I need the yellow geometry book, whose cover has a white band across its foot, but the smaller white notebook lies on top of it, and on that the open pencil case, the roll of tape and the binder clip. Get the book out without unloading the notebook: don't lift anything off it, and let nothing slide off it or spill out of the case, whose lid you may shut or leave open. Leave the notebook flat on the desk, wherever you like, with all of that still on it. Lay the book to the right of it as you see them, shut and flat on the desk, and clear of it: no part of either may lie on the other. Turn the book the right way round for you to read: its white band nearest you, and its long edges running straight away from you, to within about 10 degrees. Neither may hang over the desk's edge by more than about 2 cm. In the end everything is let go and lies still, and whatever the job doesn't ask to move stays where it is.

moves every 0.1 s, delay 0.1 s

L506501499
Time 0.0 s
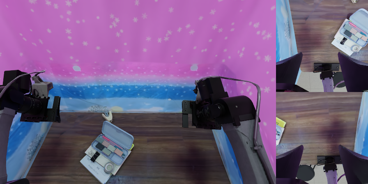C546 R562638327503587549600500493087 L405640336505589545600497495087

L511501497
L526504494500499500500
L538505490500497500500
L554507486501491500500
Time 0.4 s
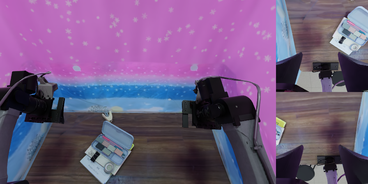C546 R562638327503587549600500493087 L411642335505590543600498492087

L562509483502486500500
L566515483501477500491
L564519485500470500491
L561524488500463500488
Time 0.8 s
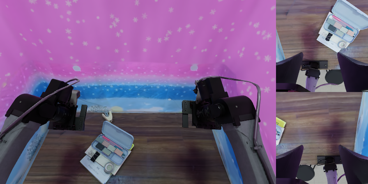C546 R562638327503587549600500493087 L435645328504591542600499495081

L559529491500459500493
L558534495500456500488
L557535497502455499492
L556535499504454497488
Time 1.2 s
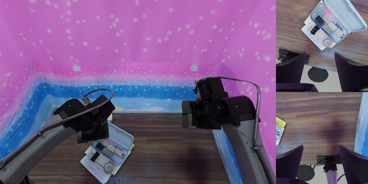C546 R562638327503587549600500493087 L456656321487593535597504524067

L556536500506455496492
L553543500506457496488
L552549499505459496492
L545557499504466496493
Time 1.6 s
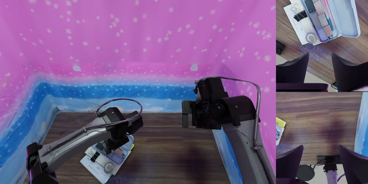C546 R562638327503587549600500493087 L475671317474592527580505559053

L541563499504473495500
L526560497502482497500
L512558494499489500500
L503542495499494501500
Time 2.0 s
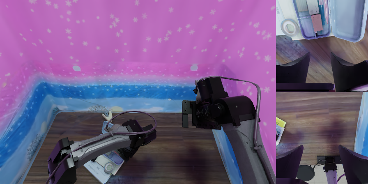C546 R562638327503587549600500493087 L487691317472593525564499577049

L500530495499497501500
L499517495
L499510496
L498507496
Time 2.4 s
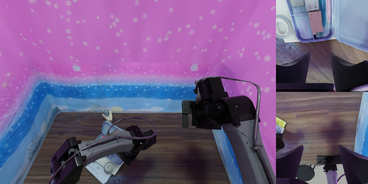C546 R562638327503587549600500493087 L488699316471593524562498579049

L499507496
L499507496
L499506497
L499505497
L500504498
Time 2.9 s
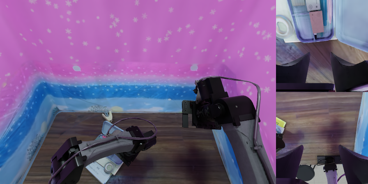C546 R562638327503587549600500493087 L488700316471593524561499579049

L500503499
hold
hold
hold
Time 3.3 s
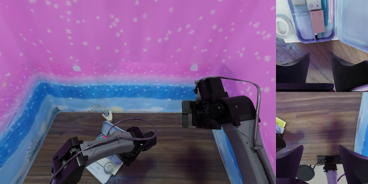C546 R562638327503587549600500493087 L488701315470593523561500579049

hold
L498504499
L495508499500499500500
L494513498
L494516499500498500500
L495513500
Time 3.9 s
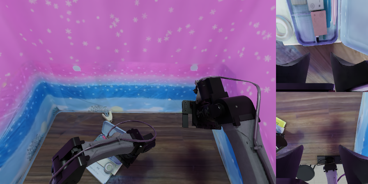C546 R562638327503587549600500493087 L487705315470593523561500579049

L496511501
L495507503500498500500
L493505504
L490502506500497500500
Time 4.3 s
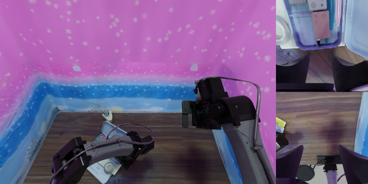C546 R562638327503587549600500493087 L486709314470593523560500580049

L488500508500496500500
L487498510500496500500
L487496512501497499500
L485495514502497499500
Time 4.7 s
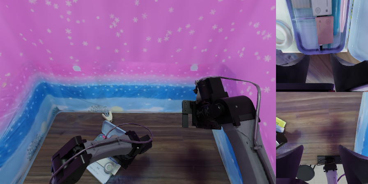C546 R562638327503587549600500493087 L484711315469593520558502581049

L481493516502498500500
L478491519503498501500
L476492519503499502500
L478494518504500502500
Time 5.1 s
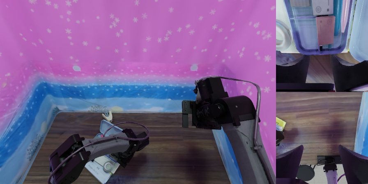C546 R562638327503587549600500493087 L482712317471594517555501584049

L480495516504501503500
L479495516504500504500
L478495517505500504500
L478495516505500505500
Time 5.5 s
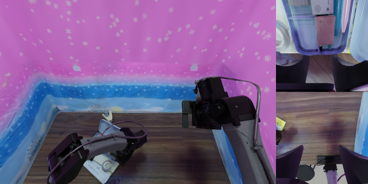C546 R562638327503587549600500493087 L481712318473595516555501584049

L479495516505500506500
L479494516505500506500
L480494515505500506500
L480494515505500506500
L480495515505500506500
L480495515506500506500
L480495515505500506500
L484494513505500506500
L488493511505501506500
L498491506506502506500
L507490501506503506500
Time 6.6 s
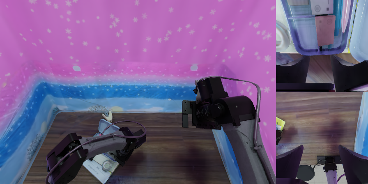C546 R562638327503587549600500493087 L480712318473595516555501583049

L516489499506503505500
L525489498505503502500
L515490504505500500500
L501491510504497499500
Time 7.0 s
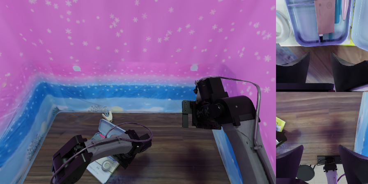C546 R562638327503587549600500493087 L484711315469593519558503581049

L491492513504496500500
L488492514503495500500
L489492512503497500500
L493492509503498500500
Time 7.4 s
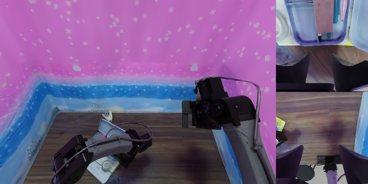C546 R562638327503587549600500493087 L484711316468593519556502583049

L495491507503499499500
L497490507503499499500
L497490507503499499500
L498490508504499499500
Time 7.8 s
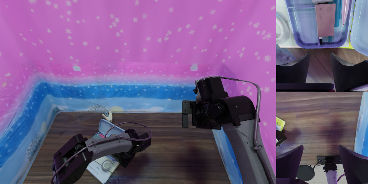C546 R562638327503587549600500493087 L483711316468593518555503583049

L498490507504500499500
L499491505503500499500
L500493503
L500497502
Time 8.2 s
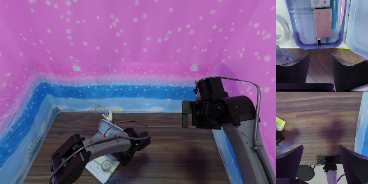C546 R562638327503587549600500493087 L482709318468593521555500583049

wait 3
L497500501
L494500502
L489500504
L485500505
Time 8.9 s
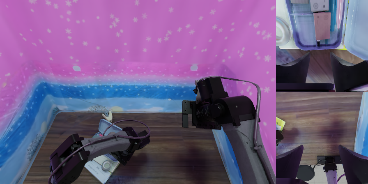C546 R562638327503587549600501493087 L481709319468593521554500584049

L484501506499500500500
L484502507
L482504508
L481505508499501502500
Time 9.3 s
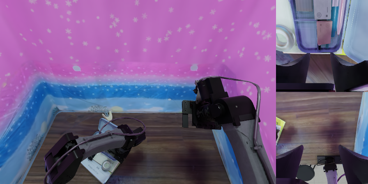C546 R562638327503587549600501493087 L477708321470593520552499585049

L481506507
L483506505499501503500
L488506503499501503500
L491506501499501503500
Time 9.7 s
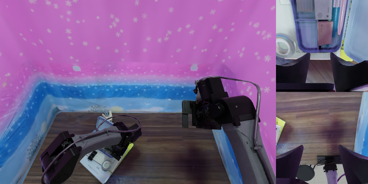C546 R562638327503587549600501493087 L474707324470593520551499586049

L493506500
L494506500
L494506500
L493505499
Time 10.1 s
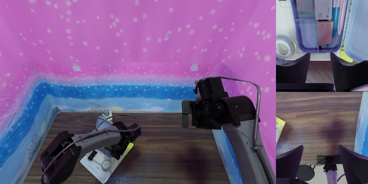C546 R562638327503587549600501493087 L473708324470593519551499586049

L494505499
L495504500
L495504500
L496504500
L496504500
L496504500
L501501497
L505498495500501501500
L517497488500503501500
L528496482500504501500
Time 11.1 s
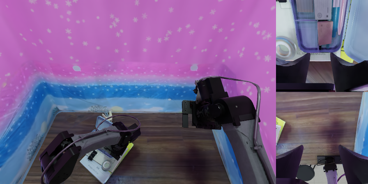C546 R562638327503587549600501493087 L473708324469593520552499585049

L538498480500505500500
L546502482500504498500
L540508484498503498500
L534512486498501497500
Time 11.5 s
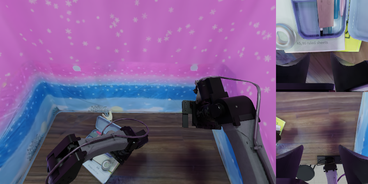C546 R562638327503587549600501493087 L480707319467592523559501581049

L518509493498498497500
L507505498498495496500
L502502501499494496500
L498502501498494496500
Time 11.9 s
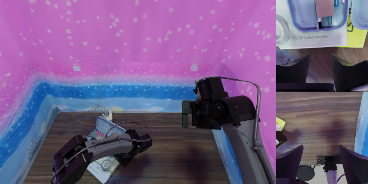C546 R562638327503587549600501493087 L482710317466591522559502581049

L501500499498495496500
L507498498499497495500
L509496498500498496500
L508496497499498496500
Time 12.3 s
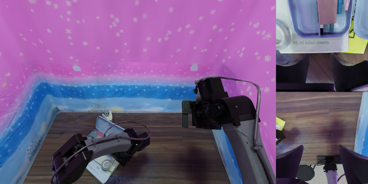C546 R562638327503587549600501493087 L480711318465591521557503582049

L509496498499498496500
L509496498500498496500
L509496498500498496500
L508496498500498496500
L507496499500499496500
L507496499500500497500
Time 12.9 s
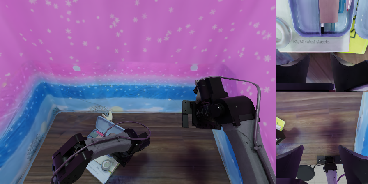C546 R562638327503587549600501493087 L481711318466592519555503584049

L505496500
L505497501
L503498501
L501499501
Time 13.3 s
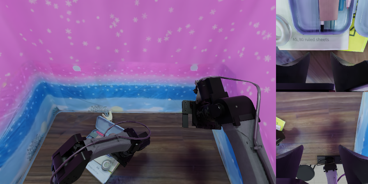C546 R562638327503587549600501493087 L482711317467593519555502584049

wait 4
L498499501
L496498502
L494498503
L491498504
L485500506
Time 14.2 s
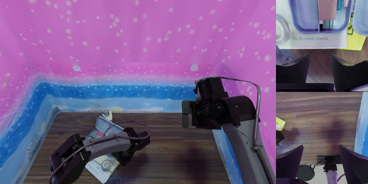C546 R562638327503587549600501493087 L482709318469593520554501584049

L481502507499500502500
L477505506498500503500
L477506505498500504500
L476505505498500504500
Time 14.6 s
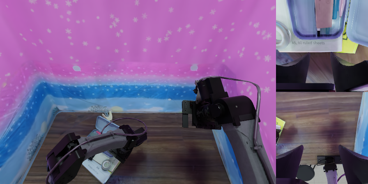C546 R562638327503587549600501493087 L480708321471594520553498585049

L473505507498500505500
L472505508499500506500
L473506507499500507500
L476507505499501507500
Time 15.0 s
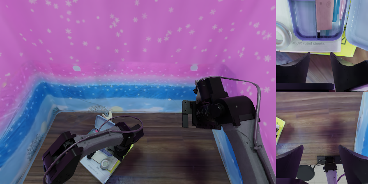C546 R562638327503587549600501493087 L477708323472594518551498586049

L481507502499501507500
L483508500499502507500
L485508499499502506500
L486508499499501506500
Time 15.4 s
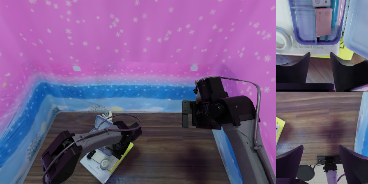C546 R562638327503587549600501493087 L475707324471594518551499586049

L486508498499501506500
L489507499499501504500
L491506499499501503500
L493505498499500503500
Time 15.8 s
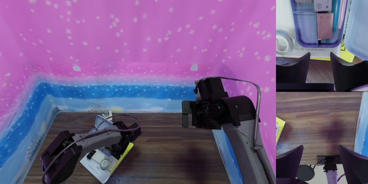C546 R562638327503587549600501493087 L473708324470593519552500585049

L494505498499500503500
L496505499
L497505499
L497504499
L499499498
L501494497
L509487492499501501500
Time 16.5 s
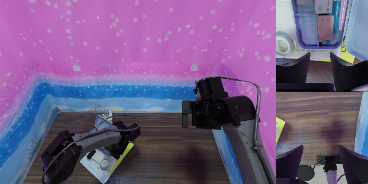C546 R562638327503587549600501493087 L472708324468593519552501585048

L521481489500502499500
L533484489501502497500
L540490488502502496500
L526504494501500496500
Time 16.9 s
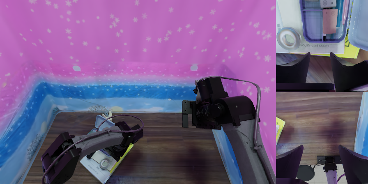C546 R562638327503587549600501493087 L475704321466592519555503583048

L509516500500498497500
L503518501499497498500
L500518499498498499500
L504514499
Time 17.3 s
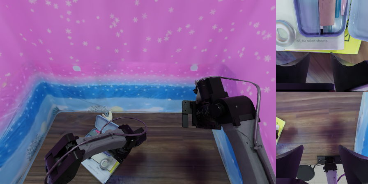C546 R562638327503587549600501493087 L477707320467592521556501583048

L504511498
L504508498
L504506498
L504506498
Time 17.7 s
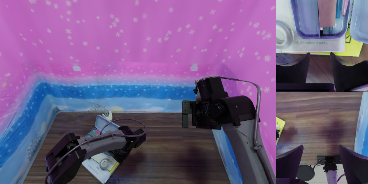C546 R562638327503587549600501493087 L477709320468592521556501583048

L504506498
L504505498
L504504498
L504503498
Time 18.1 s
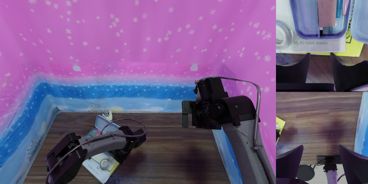C546 R562638327503587549600501493087 L477710320468592521556501583048

L504502499
L503502499
L500501500
L497501502
L493501504
L489500506499498500500
L484499509
L479498512
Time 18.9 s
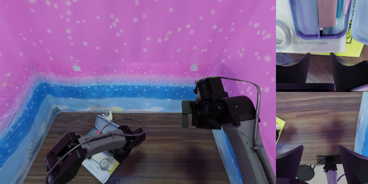C546 R562638327503587549600501493087 L477710320469593518555502583048

L473498515502498502500
L468497516502498504500
L465497517503499505500
L465498517503499506500
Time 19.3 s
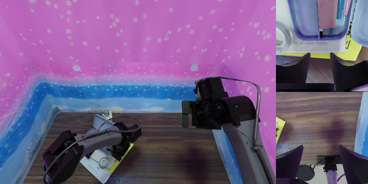C546 R562638327503587549600501493087 L475710323473595516553501585048

L464498517503499507500
L463498517503499507500
L464498516504500507500
L465498515504500508500
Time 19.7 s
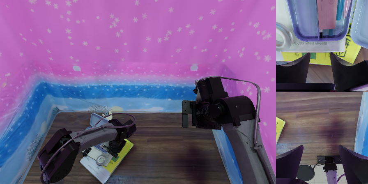C546 R562638327503587549600501493087 L470710327474596514551501586048

L470498511504500508500
L475498509504500508500
L477498507504500508500
L478498507504500508500
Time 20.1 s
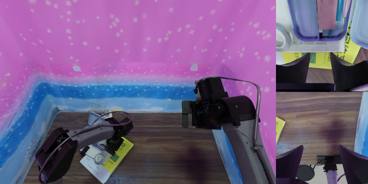C546 R562638327503587549600501493087 L467710329474596514550501586048

L478499506504500508500
L478498506504500508500
L478498506504500508500
L478498506503500508500
L474499509503500508500
L470499511504499508500
L465499514504499508500
L461500515503498509500
L460500516503498509500
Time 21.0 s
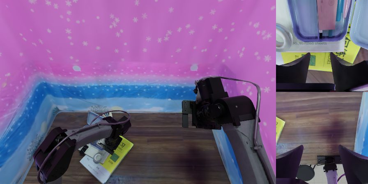C546 R562638327503587549600501493087 L465710331474596514549500587048

L460500516503498509500
L461501515503498509500
L460501515503498509500
L460502514503497509500
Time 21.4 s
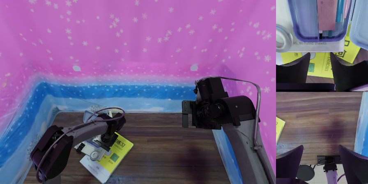C546 R562638327503587549600501493087 L459710335474596513546500589048

L459502514502496510500
L459503514502496510500
L459503514502495510500
L464503512501496509500
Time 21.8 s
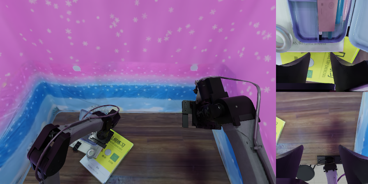C546 R562638327503587549600501493087 L453710339473595513542500591048

L468504510501497509500
L474503507501498508500
L478503505501499508500
L481503504501499508500
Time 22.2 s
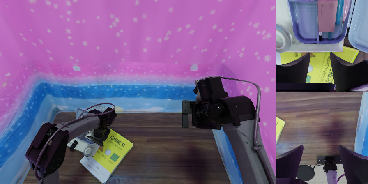C546 R562638327503587549600501493087 L449711341472595512539500592048

L482503503501499508500
L482503503501499508500
L482503503501500508500
L482503503501500508500
L482503503501499508500
L478504505501498508500
L474504508501497508500
L470505511500495508500
L466505513500494508500
L466505513500494508500
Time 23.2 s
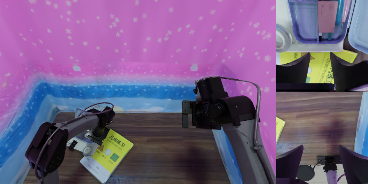C546 R562638327503587549600501493087 L447711343472595511537500593048

L465505512501493509500
L465505512501493509500
L500500500500500500500
L500500500500500500500
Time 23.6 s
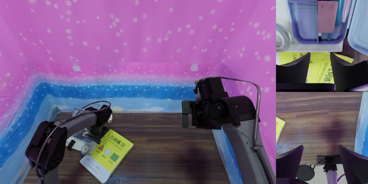C546 R562638327503587549600501493087 L444711345472596510533500594048

L501500498
hold
L497500499500501503500
L493499500500501505500
L488499501501501508500
L484498503501501510500
L481498505501500510500
L479498506501499510500
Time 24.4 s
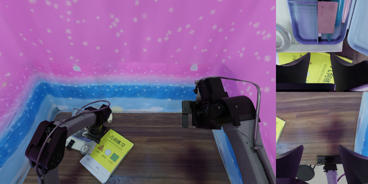C546 R562638327503587549600501493087 L443711345472595510533500595048

L478498507501498509500
L477498509501497508500
L476498509502496508500
L476498510502497507500
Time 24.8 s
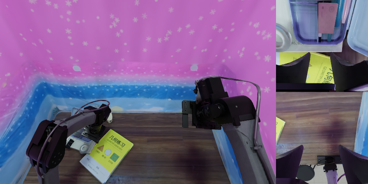C546 R562638327503587549600501493087 L441711346469595509531501595048

L477499509502497507500
L479500509501497506500
L479501509501497506500
L478502510501496506500
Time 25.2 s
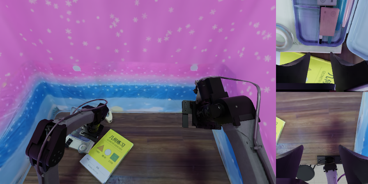C546 R562638327503587549600501493087 L438711347468594508528502596048

L474502510501495506500
L472503511501495506500
L471503510501495506500
L471503508500496507500
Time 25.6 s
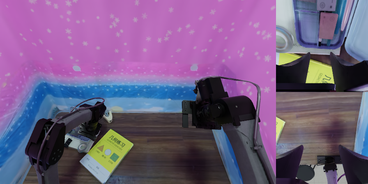C546 R562638327503587549600501493087 L435711349469595507524501597048

L475503506500497507500
L480503505500499507500
L484503503500500507500
L484503503500500507500
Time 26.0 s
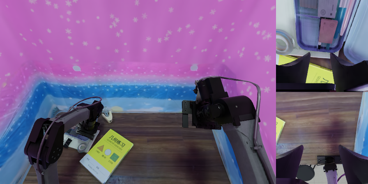C546 R562638327503587549600501493087 L432711351468595506521501598048

L484503503500500507500
L484503503500500507500
L484503503500500507500
L484503503500500507500
L490502502500500507500
L495502501500500507500
L501489501500499507500
L508476500500499506500
L499464489501499502492
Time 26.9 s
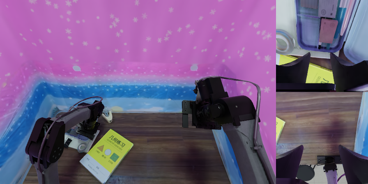C546 R562638327503587549600501493087 L432710350466594503521504598048

L493454483505499496492
L481460464506498487477
L473469448505497480482
L472487440502498477476
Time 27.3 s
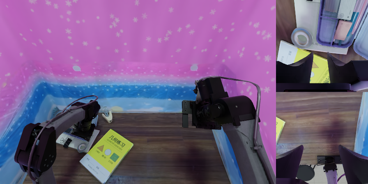C546 R562638327503587549600501493087 L428702340469595501517504598028

L478499441501501477486
L487507452501504481490
L492510463502505486500
L499509479503506491500
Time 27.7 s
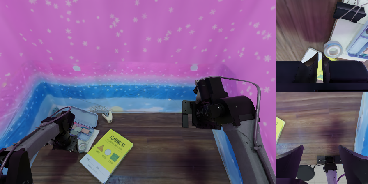C546 R562638327503587549600501493087 L416704322488599498511503599007

L502507488503506495500
L503501497504505497500
L503496500504504498500
L502494502504503499500
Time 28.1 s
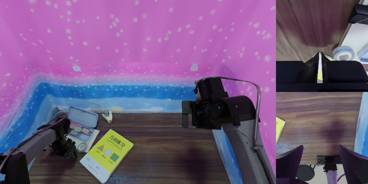C546 R562638327503587549600501493087 L416708317494600498514503599005

L502493502504502499500
L502493502504502499500
L502493502504502499500
L501494502503501499500
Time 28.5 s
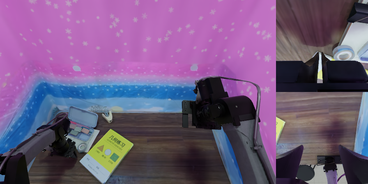C546 R562638327503587549600501493087 L416707318494600499515502599005

L501497501
hold
hold
hold
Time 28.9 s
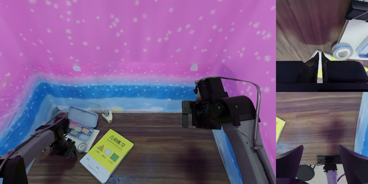C546 R562638327503587549600501493087 L416707318495600501516500599005

hold
L499505500
L499511500
L501517499
L502519497
L507518496497500499500
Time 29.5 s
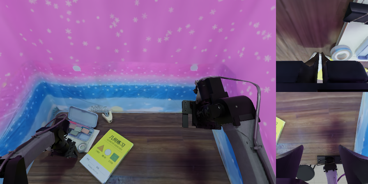C546 R562638327503587549600501493087 L416709319495600504516497599005

L511516495496500499500
L516513494497500499500
L520511493497499498500
L521510488497498499500
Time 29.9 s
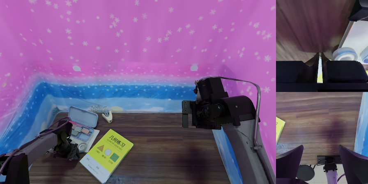C546 R562638327503587549600501493087 L418713318496600503518498598005

L521507484498498499500
L525508478498501499500
L529509474497504499500
L535510472496509499500
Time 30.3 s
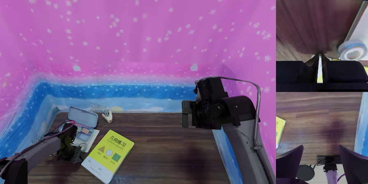C546 R562638327503587549600501493087 L423714315495600505519496598005

L538510468496512499500
L531510471494511499500
L528509471494513499500
L528510471493514499500
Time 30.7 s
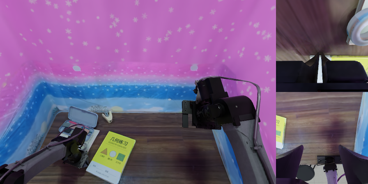C546 R562638327503587549600501493087 L433714310495600508534494594005

L527507472493513500500
L520506476493509500500
L517504479493506500500
L519505477493506500500
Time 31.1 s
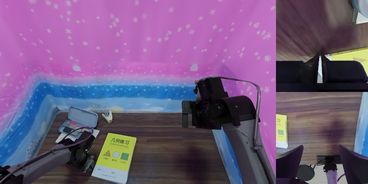C546 R562638327503587549600501493087 L439714306497600508546494589005

L520506480494505500500
L514506487496502500500
L511508488496501501500
L510506488495501501500
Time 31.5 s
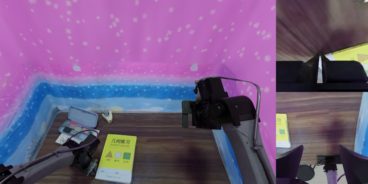C546 R562638327503587549600501493087 L444714302497600507553496585005

L510505489495500501500
L511503489495499501500
L511500490496499501500
L509501492496499500500
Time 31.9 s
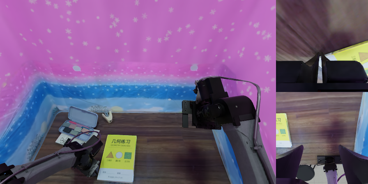C546 R562638327503587549600501493087 L446714300497600506554496584005

L506500495497499500500
L505501497497499500500
L504501497497499500500
L500500500500500500500
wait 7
L496499500
L492498500
L485489500
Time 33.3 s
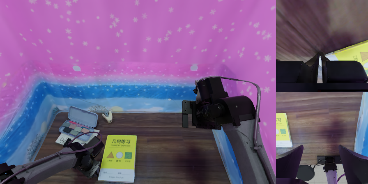C546 R562638327503587549600501493087 L447714299497600506554497584005

L479480501
L477465504503502505535
L479453510506503508535
L479445518511503511540
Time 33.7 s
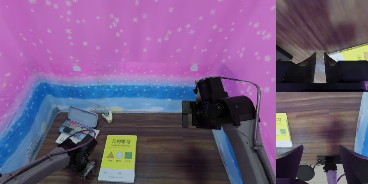C546 R562638327503587549600501493087 L440707297494600501552502585029

L476444520512502513537
L475452518511502512539
L477458518510501510520
L480470514507502507507
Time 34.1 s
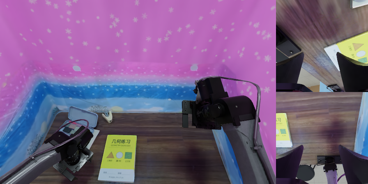C546 R562638327503587549600501493087 L435690300486599508553501585083

L485478512505502505500
L489487508504502504500
L492491507504502504500
L493493506503501503500
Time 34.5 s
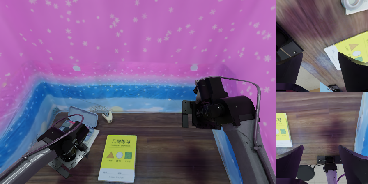C546 R562638327503587549600501493087 L432685301483598510554500584086

L494493506503501503500
L494493506503501503500
L495493506503501503500
L495495505503501502500
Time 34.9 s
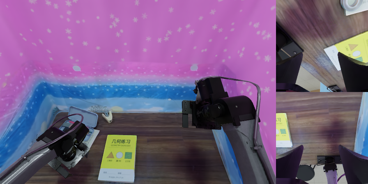C546 R562638327503587549600501493087 L431684302482598511554500584086

L497497503
L498499501
hold
hold
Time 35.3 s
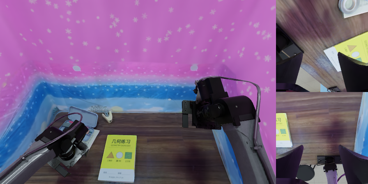C546 R562638327503587549600501493087 L430683303481597513555499584086

hold
hold
hold
hold
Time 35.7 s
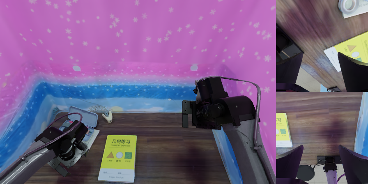C546 R562638327503587549600501493087 L430683303481597514555499584086

hold
hold
hold
hold
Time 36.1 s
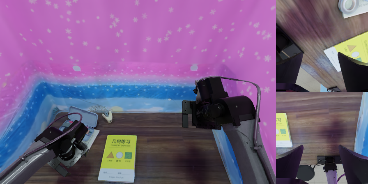C546 R562638327503587549600501493087 L430683303481597514555499584086

hold
hold
hold
hold
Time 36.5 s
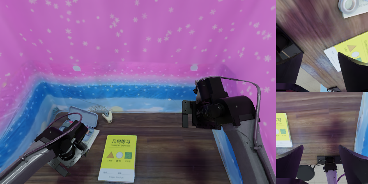C546 R562638327503587549600501493087 L430683303481597514555499584086

done
